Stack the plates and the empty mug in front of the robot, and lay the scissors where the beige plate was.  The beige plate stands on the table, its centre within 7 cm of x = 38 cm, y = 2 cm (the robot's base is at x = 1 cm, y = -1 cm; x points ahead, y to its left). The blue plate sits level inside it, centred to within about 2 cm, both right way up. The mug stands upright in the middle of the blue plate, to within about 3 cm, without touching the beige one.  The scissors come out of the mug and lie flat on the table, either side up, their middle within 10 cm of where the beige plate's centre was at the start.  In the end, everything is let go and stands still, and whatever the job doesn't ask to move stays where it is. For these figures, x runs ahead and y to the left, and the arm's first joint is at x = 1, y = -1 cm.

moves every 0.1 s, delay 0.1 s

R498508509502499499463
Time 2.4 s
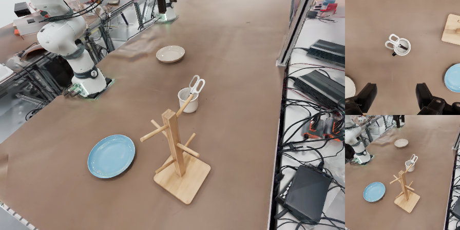C548 R491553406497600503461502408062e383497449

R497516519503498499463
R496522526504497498464
R495522528505497498470
R495521526505498498477
R495522524504498498483
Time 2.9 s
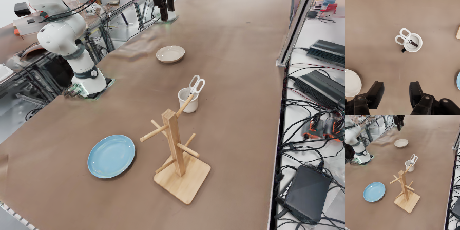C548 R489563418498599511465510407035e378496451

R496523526504497498490
R495524526505497498500
R496524525505498498500
R496524525504498498500
R496524526504498498500
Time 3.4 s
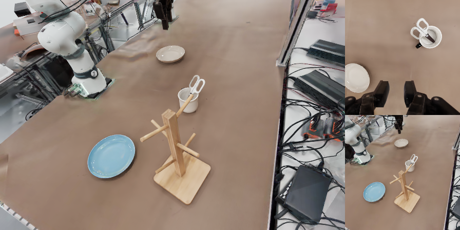C548 R487575431500598519470518406025e372495453

R496524526504498498500
R495525524504498498500
R496525524504498498500
R496525525504497498500
R496524525504497498500
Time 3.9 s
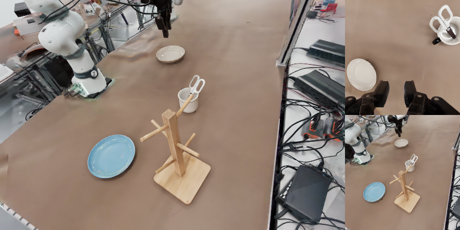C548 R484589444501596526475526407025e369495454

R496525524504498498500
R496525524504498498500
R496525524504498498500
R496525524504498498500
R496525524504498498500
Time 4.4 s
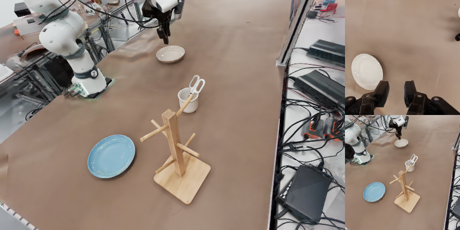C548 R482602457503594533479533408025e369495455

R497526524504498498500
R498526524504498498500
R497526523504498498500
R497526523504498498500
R497526524504498498500
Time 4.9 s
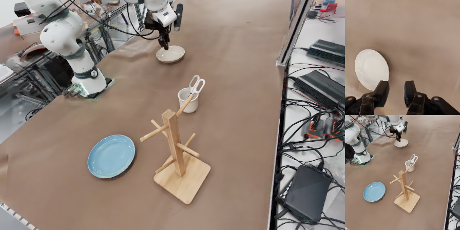C548 R479615470503591540484540410025e373495456

R498526524504498498500
R498526523504498498500
R497526522504498499500
R497527522504498499500
R498527522503498498500
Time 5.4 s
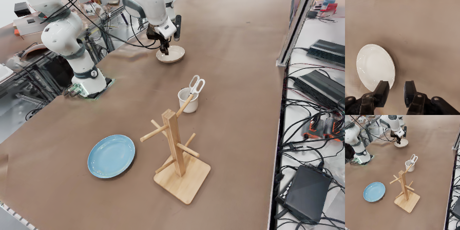C548 R477629482503588547488547413025e380496457

R498527522503499498500
R497527521503499498500
R498524518503498498500
R499520514503499499500
R500514512
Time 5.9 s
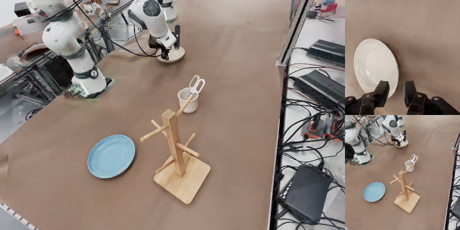C548 R475643492503585552491552415025e389499459

R501509508501499499500
R500508507
R500507506
R500508506501500499500
R501507506
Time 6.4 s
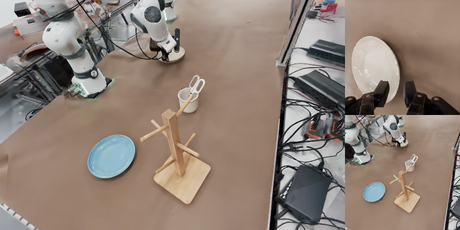C548 R475647495504585553492553416025e394500460

R501506505
R500506505501499500500
R500505505
R501504503
R501501501
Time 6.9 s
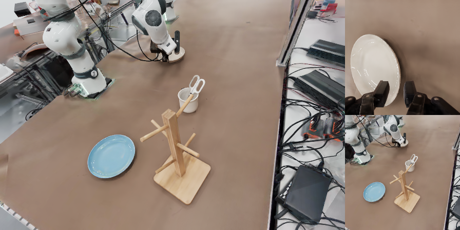C548 R475650497503584554493554416025e397502460

hold
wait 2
R500507504
R501514507
R501513506
R503510506
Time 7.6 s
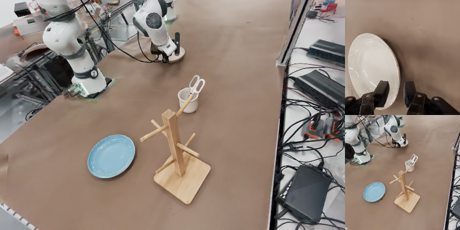C548 R475654499503584554493554416025e400503461

R502507506
R501510506
R501507504
R502504503
R501504504
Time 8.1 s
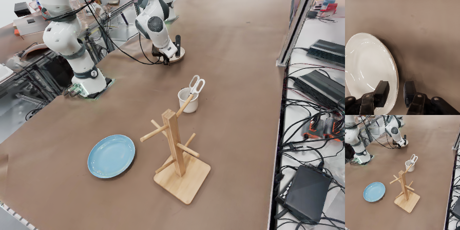C548 R475657501503584554493554416025e404505462

R501507505
R502507505
R502506504
R501503502500500499476
R501501501500500499476
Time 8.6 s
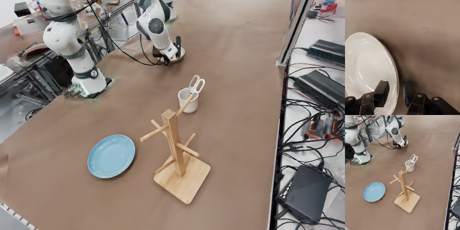C548 R475660503504584554493554416023e406506463

R501500500500500500477
R500500500500500500484
R500500500500500500490
hold
hold
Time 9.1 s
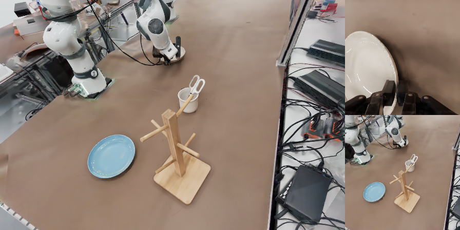C548 R475660503504584554494554416003e405506463

hold
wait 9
R498492494
R496484488
R494478484500501501498
R493478486
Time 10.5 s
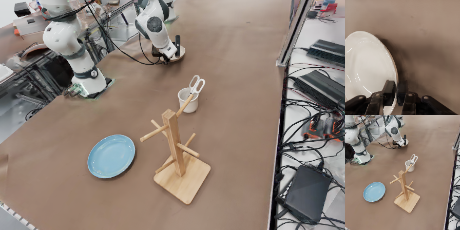C548 R475655499505584554493554416003e402504462

R495489493
R497497498
R499502500
hold
hold
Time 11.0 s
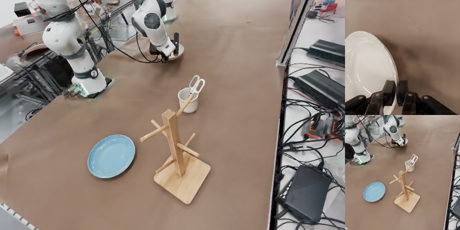C548 R474652497504584554493554416003e397502460

hold
hold
R495500487500501500498
R491500474500502500498
R488500465
R488499466501501499498
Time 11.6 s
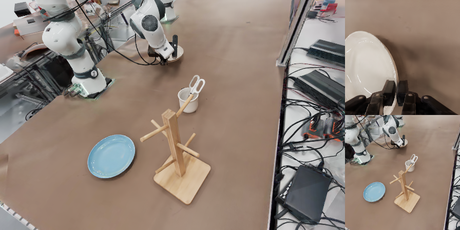C548 R471652488505584554491554416003e396501459

R489499468501502500498
R493499481
R494498480
R492500475500501499498
R488500464
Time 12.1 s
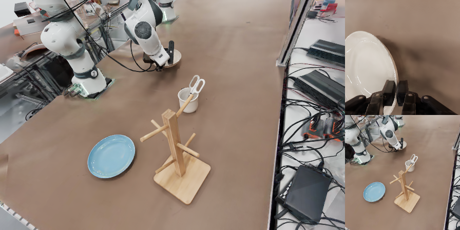C548 R467653474507584554489554417003e393500455

R491499477
R493499480500501500498
R492500475
R488500464500502500498
R492498478
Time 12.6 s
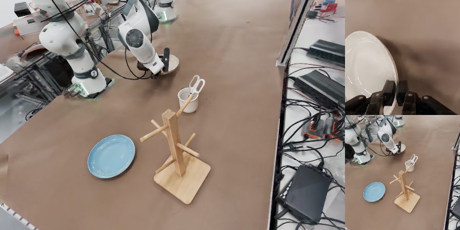C548 R462653459509584554486555417003e391499451

R493499481
R492500475499501500498
R489500463
R492499478
R494499481501501500498
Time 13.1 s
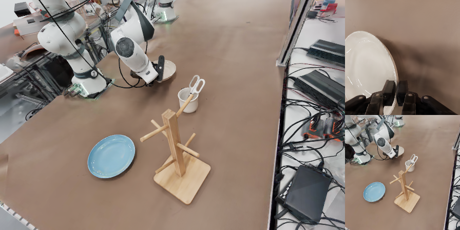C548 R457653445510584554485555418003e390499447

R493500475
R489501463500502500498
R493500477
R494500481
R492501475500501500498
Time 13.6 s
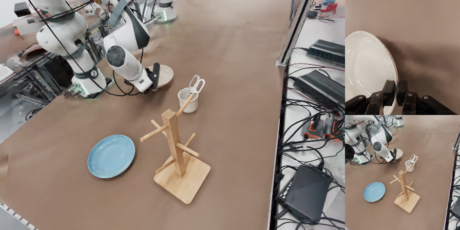C548 R453653434510584553483554418003e390500443

R489500463
R493500477
R495501480500500500498
R493502475500501500498
R489502465
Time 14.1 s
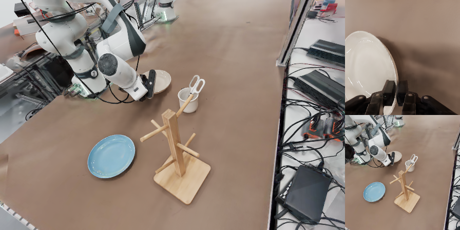C548 R449653418512584552481554418003e391501439

R494500480
R498503488500501501498
R497506488
R495507482
R497504487
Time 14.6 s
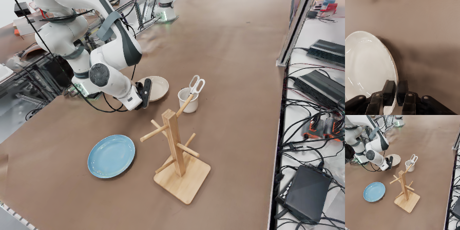C548 R446655408513584553479554419003e394503435

R499504493
R499506495
R498507494
R499506494
R500504495
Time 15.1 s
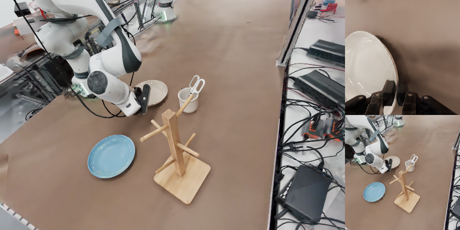C548 R444658405512584553479554418003e396505432

R500505495
R500505495500501499498
R501503497
hold
hold
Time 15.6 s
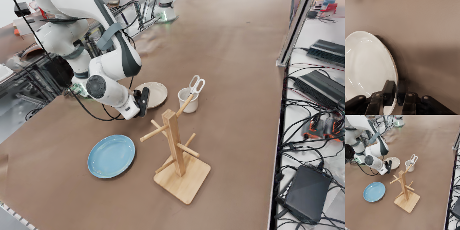C548 R444659404513584553479554419003e398506431

hold
R501500500500500499522
R501500500500500500522
R500500500500500500521
R500500500500500500515
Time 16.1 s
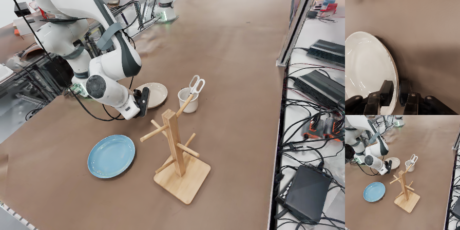C548 R444659404513584553479554419016e398506431

R499501500500500500509
hold
hold
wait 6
R499488493
R497476487
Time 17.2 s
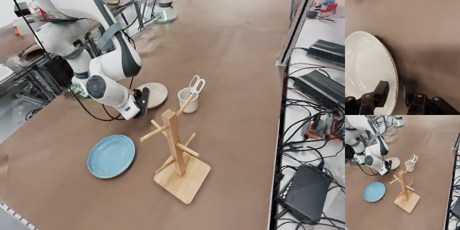C548 R444659403513584552479554418025e396506432

R496465488
R496465493
R498481499
R499495501
R499502501
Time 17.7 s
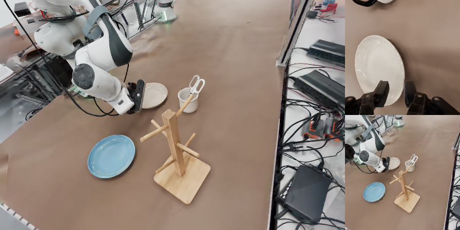C548 R443647399514584553479554419025e389502434

R500501500
hold
hold
hold
R497499494494501502500
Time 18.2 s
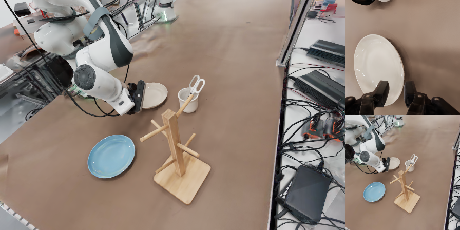C548 R443647399513584553479554419025e388502435

R495498487488502504500
R493498485484502506500
R492499485483502507500
R491501482483502507500
R492500483483502506500
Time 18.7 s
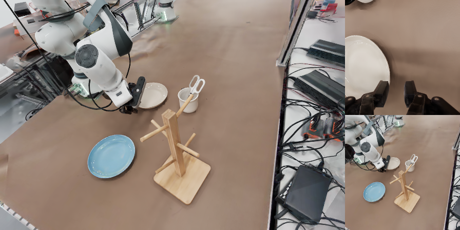C548 R441646391506596528472528408025e382499439

R491500482483503506500
R491501482483503506500
R492502482483502506500
R492501481483502506500
R492501481482502507500
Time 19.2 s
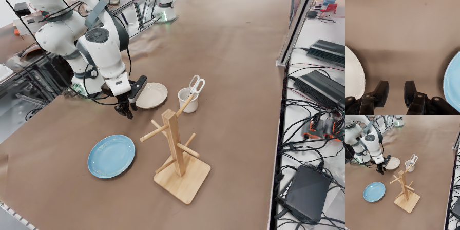C548 R437647381496600498466497406025e378497442

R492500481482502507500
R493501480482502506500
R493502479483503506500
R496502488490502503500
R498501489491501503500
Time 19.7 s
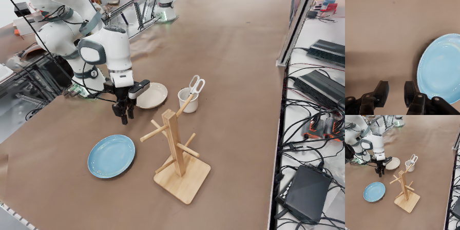C548 R433647372486595471464467412025e380497442

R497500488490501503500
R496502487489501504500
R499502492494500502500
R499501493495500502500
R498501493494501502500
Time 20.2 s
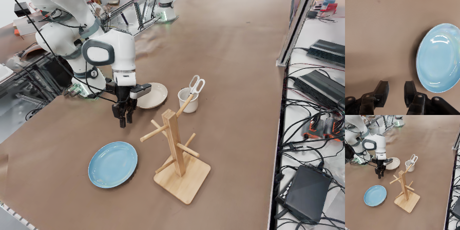C548 R431647367481589459465455418025e383498441

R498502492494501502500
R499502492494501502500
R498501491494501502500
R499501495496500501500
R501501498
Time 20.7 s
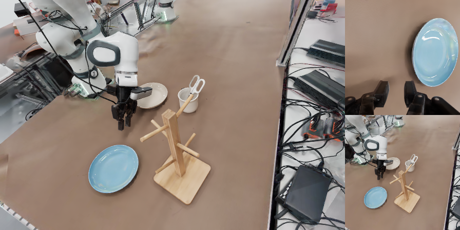C548 R430648364477584451465446423025e386499440

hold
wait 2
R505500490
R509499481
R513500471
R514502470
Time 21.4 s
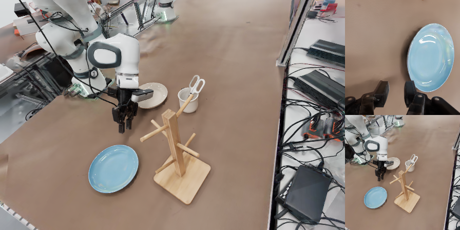C548 R433647357478584450465446424025e389501438

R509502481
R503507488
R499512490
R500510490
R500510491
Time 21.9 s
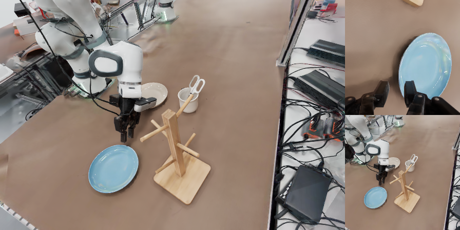C548 R435651348477584451465446423025e395504434

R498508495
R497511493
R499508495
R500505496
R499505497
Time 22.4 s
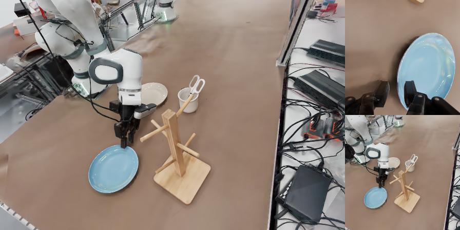C548 R434655346478584451465446423025e399507431

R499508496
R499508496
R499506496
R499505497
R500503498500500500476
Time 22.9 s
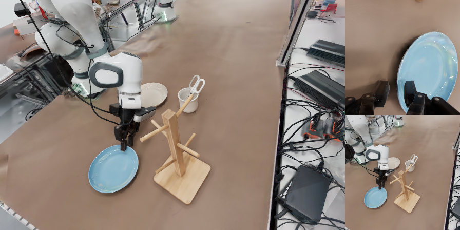C548 R433658345478584451465446423025e401509430

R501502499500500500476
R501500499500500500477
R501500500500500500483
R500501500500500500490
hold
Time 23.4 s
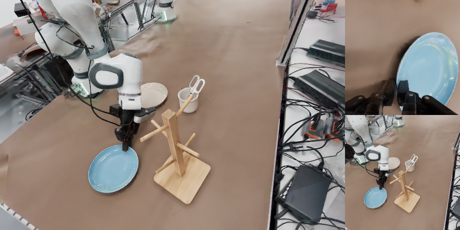C548 R433658344478584451465446424002e401508430

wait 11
R501494504
R501487508500499500498
R502475512
R501469512500498500498
R501473511
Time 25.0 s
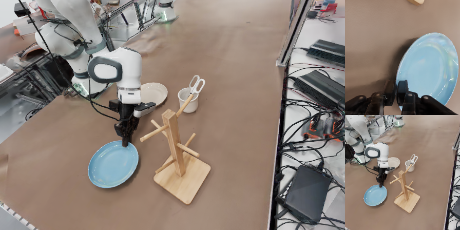C548 R435650348479584450467446423002e396505433

R500480510
R500489505
R500495502
hold
hold
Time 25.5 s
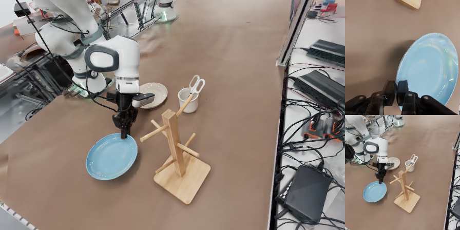C548 R434646351479584450467446422002e390501437

R500498499
R500498499
R500498499
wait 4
R502500513500498500499
R505500527501497500499
R506500536501497500499
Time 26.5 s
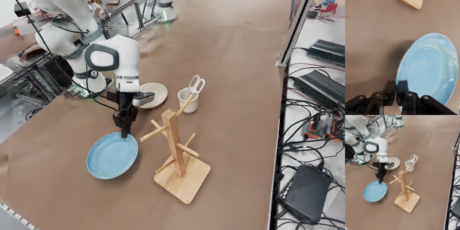C548 R436645356480585451469447421002e388501438

R505500535500497500499
R506501534
R503500521500499500499
R504499520500498500499
R505500526501497500499
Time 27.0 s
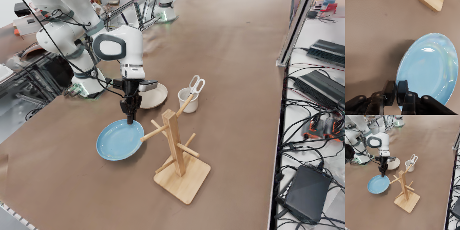C548 R438645370482585450472447420002e384498443

R506501538500496500499
R503499524
R503500521500499499499
R505500526501498499498
R507501538501497500498
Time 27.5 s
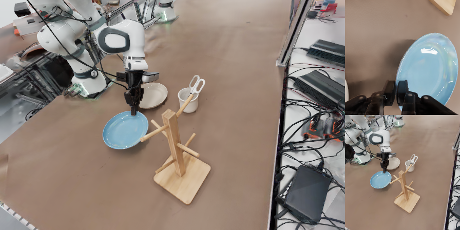C548 R441646385486586451476448418002e381497446

R503499524
R504500521500498500498
R505500527501497499498
R506501538501497499498
R503500523
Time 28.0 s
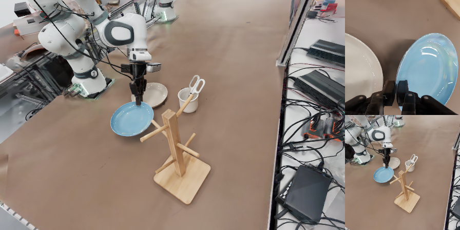C548 R444646401488586451481449416002e378496450

R504500520500499500498
R506500527500497500498
R507500539500496500498
R502500524
R503500520501499500498
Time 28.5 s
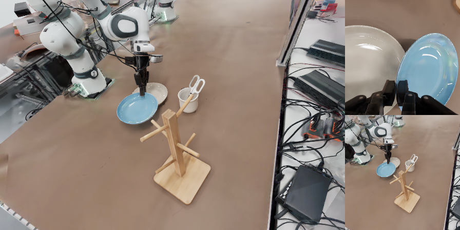C548 R446646415490586450484449415002e377496453

R505500526501498500498
R507500538501497499498
R503500524
R503500520500499500498
R505500527500497500498
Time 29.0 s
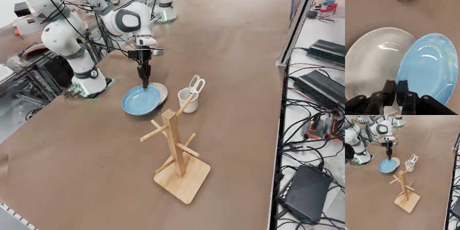C548 R448646427492587451487451414002e377496456

R507501537500497500498
R504501523
R504504515500499500499
R505505516501498500499
R504506521
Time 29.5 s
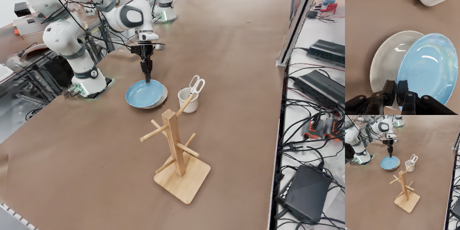C548 R450647441495587452491451413002e379496458

R504504515500499500499
R502507508
R501509504
R502509502500499499499
R503507503
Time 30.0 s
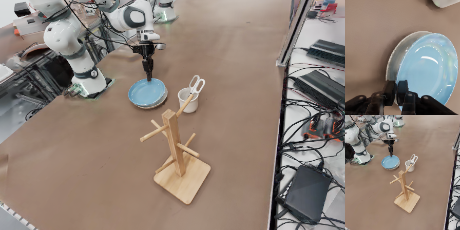C548 R451650445495587452493451413002e383497460

R502507503
R502508503
R503508503
R502504502
R501502501
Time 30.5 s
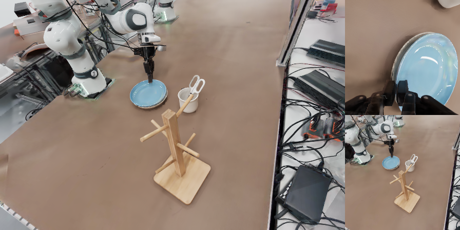C548 R451653447496587452493451413002e386498460

hold
hold
R501500500500499500515
R501500500500499500515
R501500501500500500514
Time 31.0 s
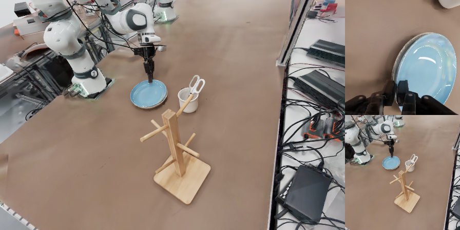C548 R452653447496587452493451413009e386498460

R500500501500500500507
hold
hold
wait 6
R501492504
R501484508
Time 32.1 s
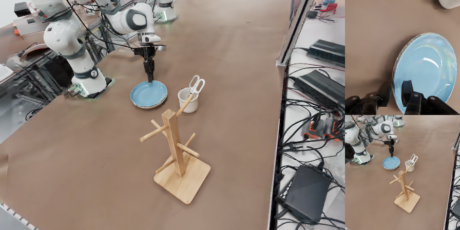C548 R452653447496587452493452413016e384497460

R501471510
R499465508
R499469505
R499475503
R499489501
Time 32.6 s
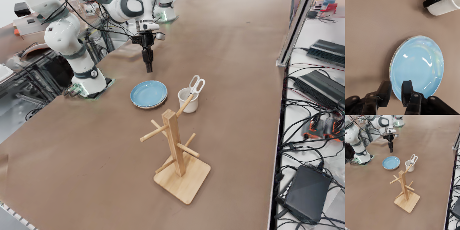C548 R452638451496587452493451413016e373495460

R500496500
hold
hold
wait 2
R508497494503496498511
R516493487506493496511
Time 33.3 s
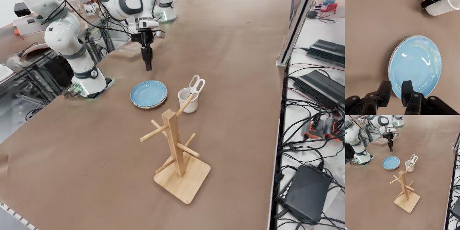C548 R453637451497588453495453412017e370495459

R522490478508490495510
R524489478509489495500
R517493486506492496500
R517494485506492496500
R521493483508490496500
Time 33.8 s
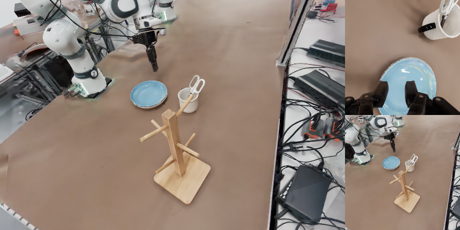C548 R464632442512593465507464407028e365494455

R519493481507492496500
R518494483507492497500
R523495487508490496500
R521495483507492496500
R520497483506492496500
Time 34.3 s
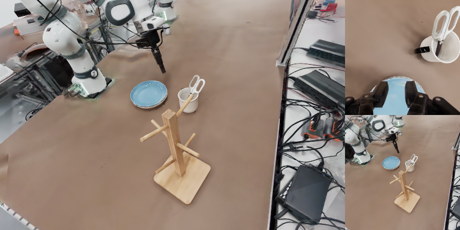C548 R476629430524595481519476405028e366495451

R523495488508489496500
R521495483507491496500
R521496482507492497500
R522497488508491496500
R518497487506493497500
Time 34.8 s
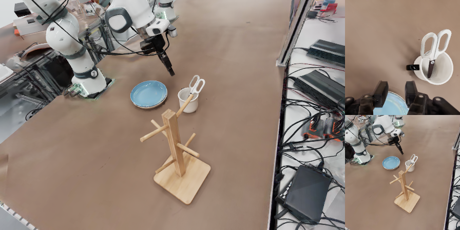C548 R487626423532595498534486407028e372495448

R511498492504496498500
R515498492506493497500
R523496481508490496500
R520497485506493497500
R515497494504495498500
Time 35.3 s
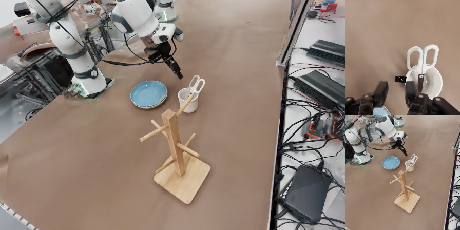C548 R496624415537592511544493410028e381497449

R512500494504494498500
R518498486506493496500
R520498485506493497500
R515500491505495498500
R509500495503497498500
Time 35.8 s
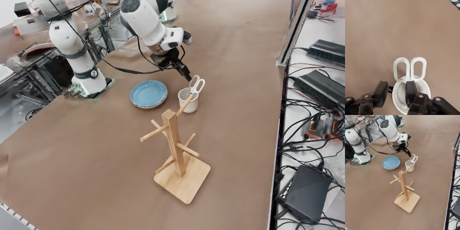C548 R503624410539590522552498415028e392500452

R508499496502497498500
R507500498502497499500
R508500496503497499500
R506501496502498499500
R506500496502498499500
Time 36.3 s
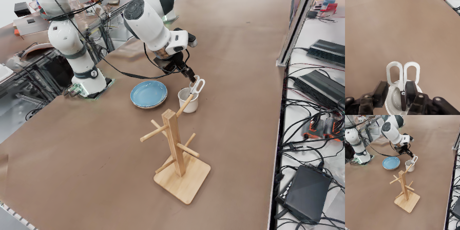C548 R506624408540588526556499417028e398502452

R507499498502497499500
R506500497502497499500
R503500498
R502500501
R501500502
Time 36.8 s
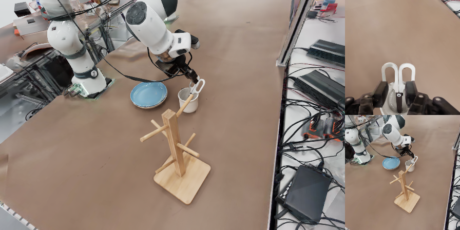C548 R508624406540587529559500419028e401504452

hold
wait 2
R505508504
R508515506500501501500
R507513504
R507509502
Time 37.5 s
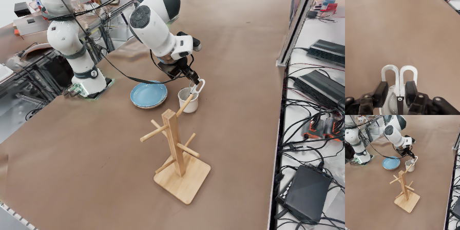C548 R510629408539588528558501419028e404505453

R506506502
R505511503
R504509503
R504505501
R503503501
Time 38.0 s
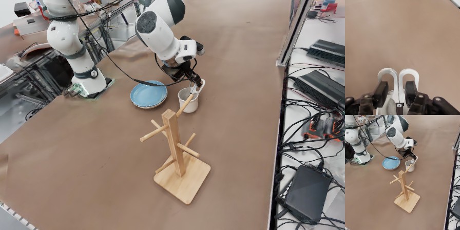C548 R512632410539587529558501418028e408508454

R504506501
R504507502
R504506501
R503504501
R502501500499500500473
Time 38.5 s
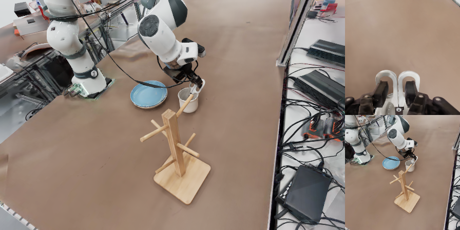C548 R514635411539587529558501418028e410509455

R501500500499500500473
R500500500500500500474
R499500500500500500481
R499500500500500500482
R499500500500500500482
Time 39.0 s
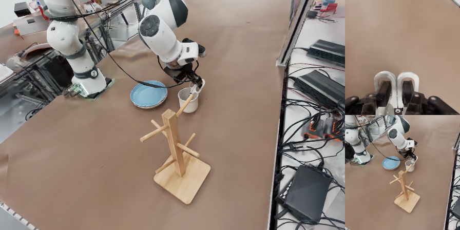C548 R514635411539587528558500418018e409509455

R499500500500500500482
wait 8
R504488503498500503490
R508476505496500506490
R515457510494501509490
R516450512493501510490
R508465521494505511490
R500483530497509511490
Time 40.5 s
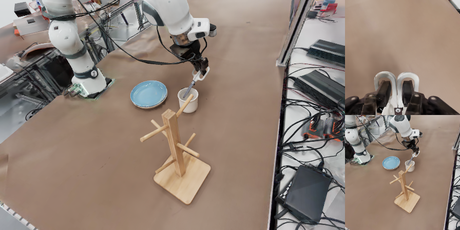C548 R519617417527595519555501417018e405506458

R496496527497507509490
R495500525498508507490
R491505526500510506490
R488511532500510506490
R495507520500507503490
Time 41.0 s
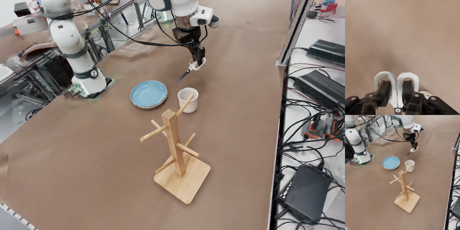C548 R515620433515598513540506409018e402504463

R495505519500507503490
R492507523500510505490
R489511535499510506490
R495506522499507503490
R495506516500507503490
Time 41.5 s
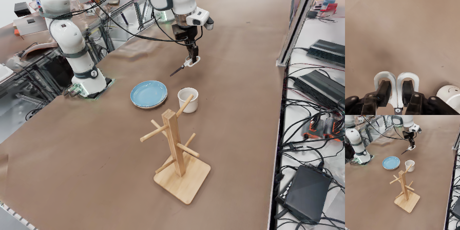C548 R511625446510599511526508404018e400504467

R492507522500509505490
R490510536500510506490
R495507523499507504490
R495507517500507504490
R493507522500510505490
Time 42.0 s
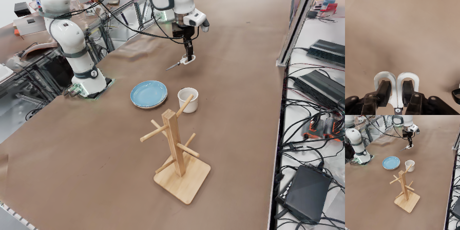C548 R506629456503599510510510401018e400505471

R492511535500511506490
R496508523499507503490
R496507519500507504490
R493506524501510505490
R491510535500510506490
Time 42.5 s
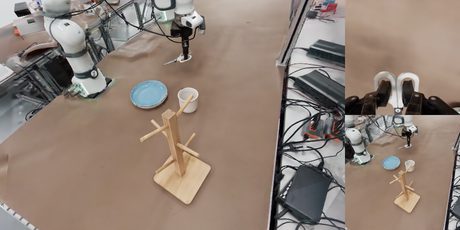C548 R501634470495599510493510401018e401506476

R497508523499506503490
R496507520500507504490
R494507524501510505490
R491510535501510506490
R497508524500507503490
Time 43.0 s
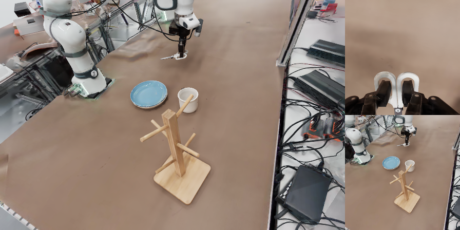C548 R496640485488599511476508403018e402508481

R496506521500507504490
R494507525500510505490
R491511536500510506490
R496509524500506504490
R497508520501507504490
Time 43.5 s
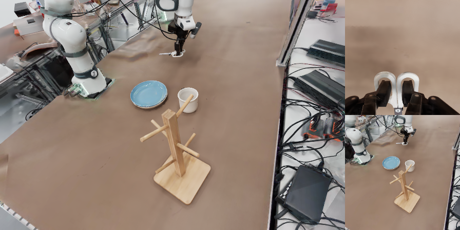C548 R492645498482598512463505407018e404512487

R495509524501510505490
R493512530500508505490
R495516528499506503490
R497515523500506503490
R499509514501504502490
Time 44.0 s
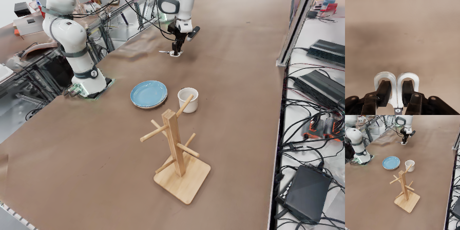C548 R488652510476596515450501414018e406516492

R501510512501503501490
R500510512501503501490
R499514514500503502490
R501510511
R503505508
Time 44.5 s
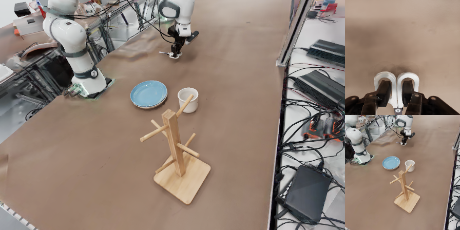C548 R487658515474595516446500416018e408520495

R501503506501502500490
R500506507
R501507507
R501506507500501501490
R502504507
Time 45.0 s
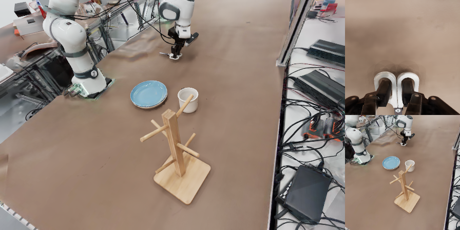C548 R486661518474595517445500417018e409521497

R501504506501502501490
R501502505
R502500503
R502499502
R502500502
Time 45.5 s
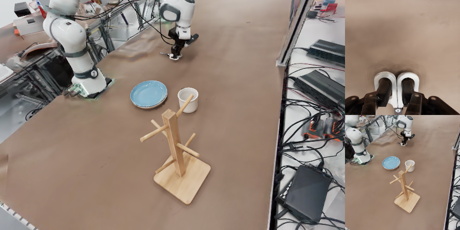C548 R486662519474595518443500418018e410523497

R502500502
R502500502
R501500501
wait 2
R500499501500499500514
R500499501500499500509
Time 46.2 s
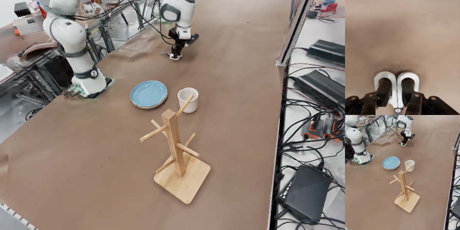C548 R487662519474595518444500417018e410523498

R500500500500500500509
hold
hold
hold
hold
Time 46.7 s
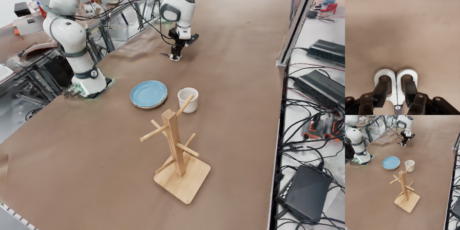C548 R487662519474595518444500417027e409522497

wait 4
R503490498
R505479496
R505464496
R502457497
R500464498
R499472499
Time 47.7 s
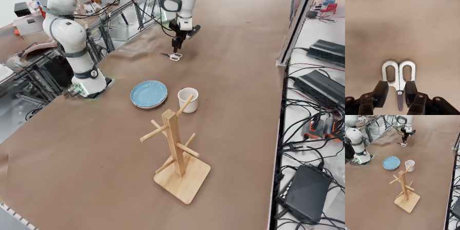C548 R489645518474595519444501417027e407517493

R499488499
R499496500
hold
hold
hold
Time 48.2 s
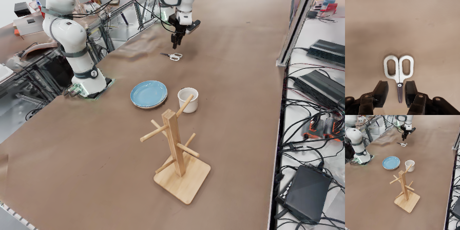C548 R489642518474595518444500417027e405514490

hold
R502496486499500499500
R504493473498500498500
R505491465498500498500
R505492466498500498500
R506493467498500497500
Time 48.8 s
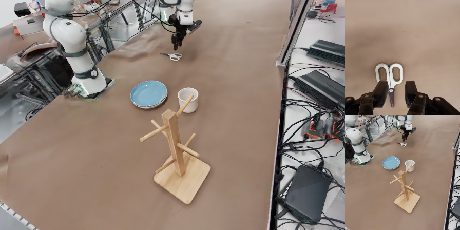C548 R491639505476596515443499418027e404512487

R503496480
R502496479499499498500
R504497472498499498500
R506495463498500498500
R503495476
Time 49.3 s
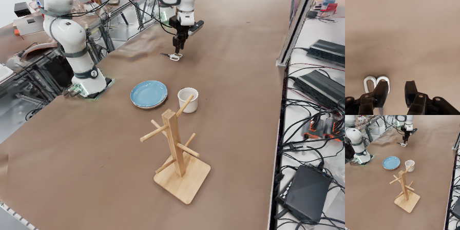C548 R494636490480597512443499418027e403510483

R503497480499499498500
R504498474498499498500
R505496463498500497500
R503496476
R503498480499500498500
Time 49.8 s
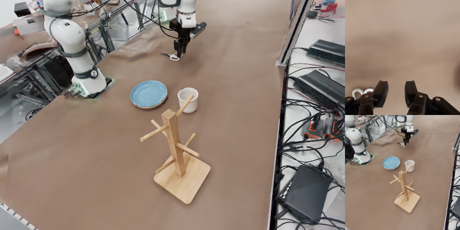C548 R496634476483598510443499418027e403508478

R505499474497500498500
R506498462497500498500
R504498476
R504498479499499498500
R505498474499499498500
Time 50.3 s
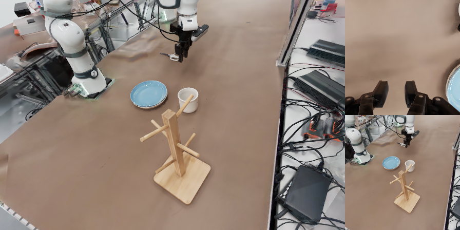C548 R499633463486599506444497417027e404508475

R506497463498500497500
R504498475
R504499480499499498500
R505500474499499498500
R506499462498500498500
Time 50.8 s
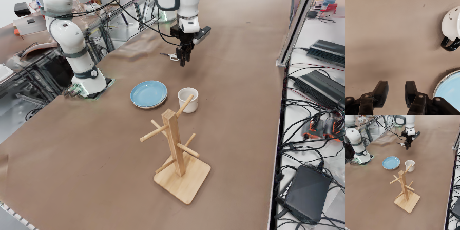C548 R501632447490599503444497417027e405508473

R504499476
R505500480498500499500
R506501473498500498500
R507500461498500497500
R504500476
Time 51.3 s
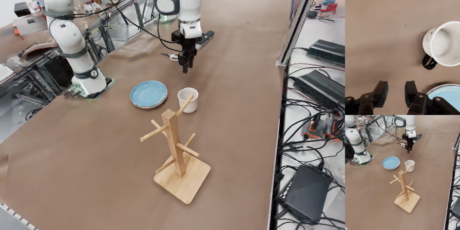C548 R504632431493600500443496418027e408509470

R505502481499499499500
R506504478499499499500
R506504471499500498500
R505502478
R505501490499500499500
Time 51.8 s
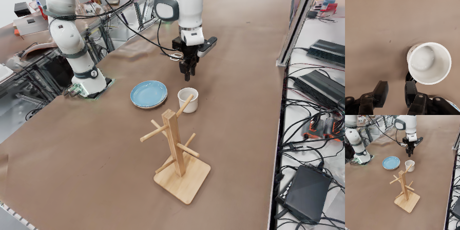C548 R505632419495600498443496418027e411511467

R504503491
R503503490499500499500
R503502489
R503501493
R503502494
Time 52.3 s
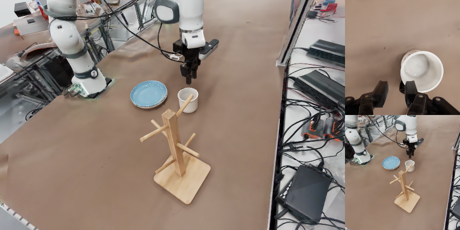C548 R507633414496600497443495418027e413512466

R502502494500499499500
R502502493
R502502495
R501502497
R502501499
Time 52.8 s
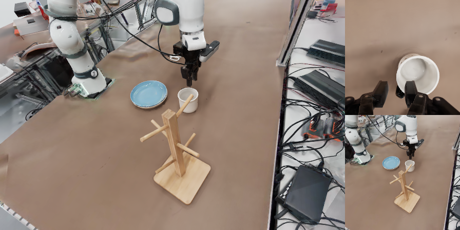C548 R507633411497600496444495417027e414513466

R502501501
R501501501
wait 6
R500509499
R500518499
R500515499
R500511500
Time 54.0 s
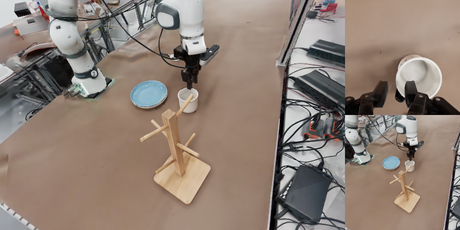C548 R507639411497600496444495417027e416514466

R500508500
R499511499
R500508499
R501505501
R500505501
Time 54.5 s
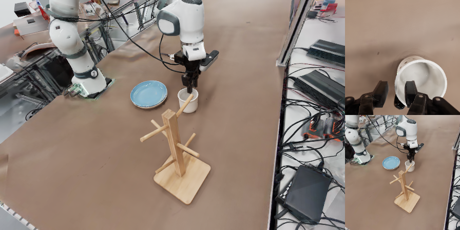C548 R507643411497600496444495417027e418516466

R500508500
R500508500
R500507500
R500504500
R500501500500500500473
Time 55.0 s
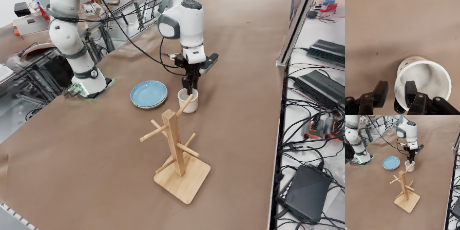C548 R507646411497600496444495417027e419517466

R501499500500500500473
R501499500500500500474
R500499500500500500481
R500500500500500500488
R500500500500500500494
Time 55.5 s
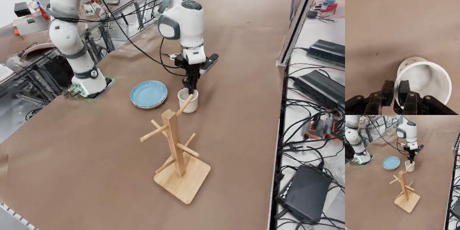C548 R507646411497600496444495417007e418516466

R500500501500500500494
R500500501500500500494
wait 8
R496488502
R493475503
R478466508
R465468512
R459483515
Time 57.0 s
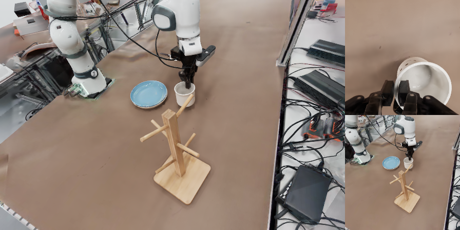C548 R499636415497600497444496417007e409509464

R466492513
R469497509
R469496510
R468494512
R468494512
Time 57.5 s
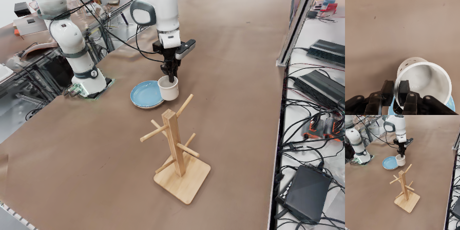C548 R482633423497600497444496417007e389499456

R468495511
R468495511
R469495511
R469498511
R470500510
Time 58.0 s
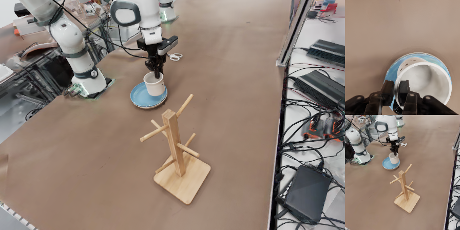C548 R465632431497600497444496417007e369496440

R476502508
R485507504
R492512500
R495514500
R498508499
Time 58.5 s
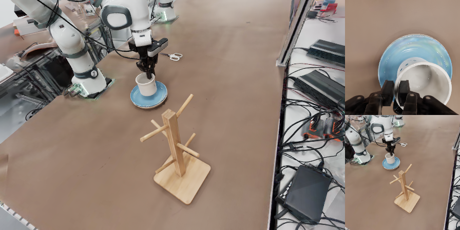C548 R456637435497600497444496417007e362497437

R500505497
R501506496
R501508497
R501508498
R501506498
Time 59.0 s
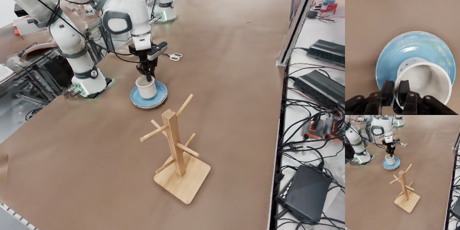C548 R456640435497600496444495417007e365497439

R501506497
R501506498
R502503498
R500503498
R500502498
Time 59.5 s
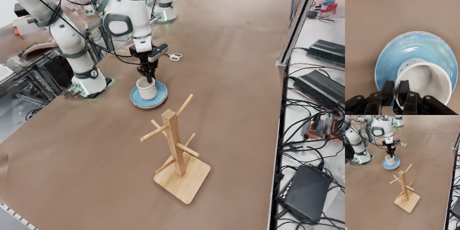C548 R456642435497600496444495417007e367496440

R500502498
R500502498
R500502498
R499502499
R499502499
R499502499500500500521
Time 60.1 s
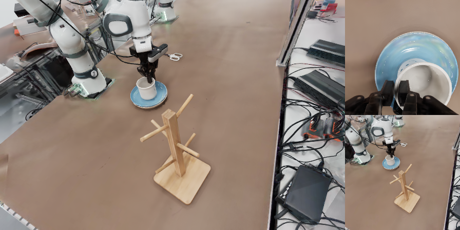C548 R456642435497600497444496417007e367496440

R499502499500500500521
R499502499500500500520
R501500498500500500514
R501499498500500500508
hold
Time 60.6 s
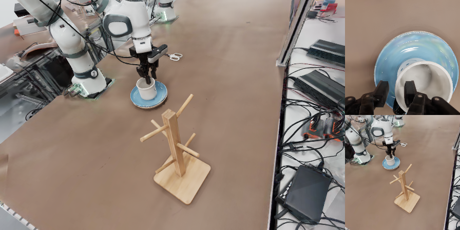C548 R456643434498600497444496417027e367496439

hold
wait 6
R500488500
R500477500
R499461499500501500535
R498456498499501500535
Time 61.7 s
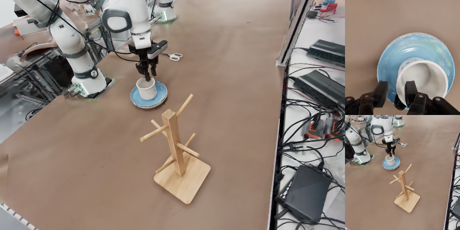C548 R456634435498600497444497418028e361497437

R499461499499500500534
R499470499499500500527
R499487500499500500521
R499496500500500500515
R500502500500500500509
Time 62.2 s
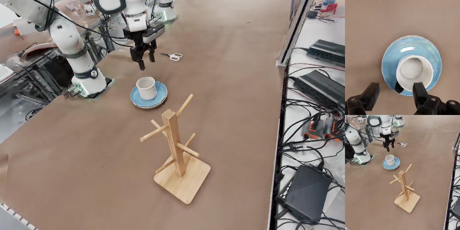C548 R456621435498600497444496417059e349499433

hold
hold
hold
hold
hold
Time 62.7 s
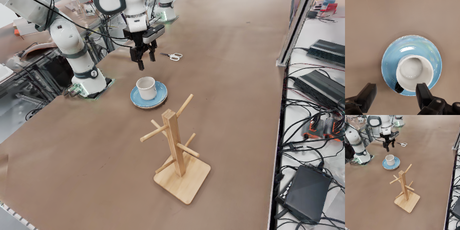C548 R456621435498600497444496417062e349499433

hold
hold
hold
hold
hold
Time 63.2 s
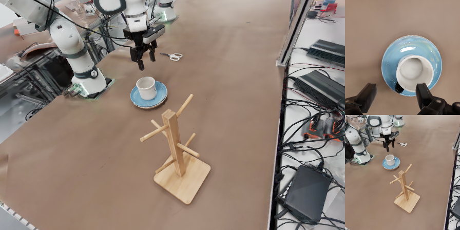C548 R456621435498600497444496417062e349499433

hold
hold
hold
hold
hold
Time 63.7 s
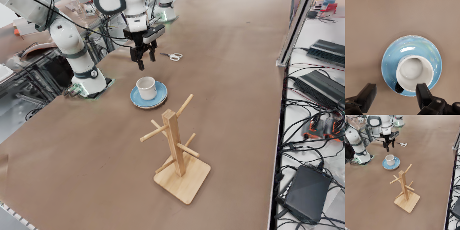C548 R456621434498600497444496417062e349499433

done
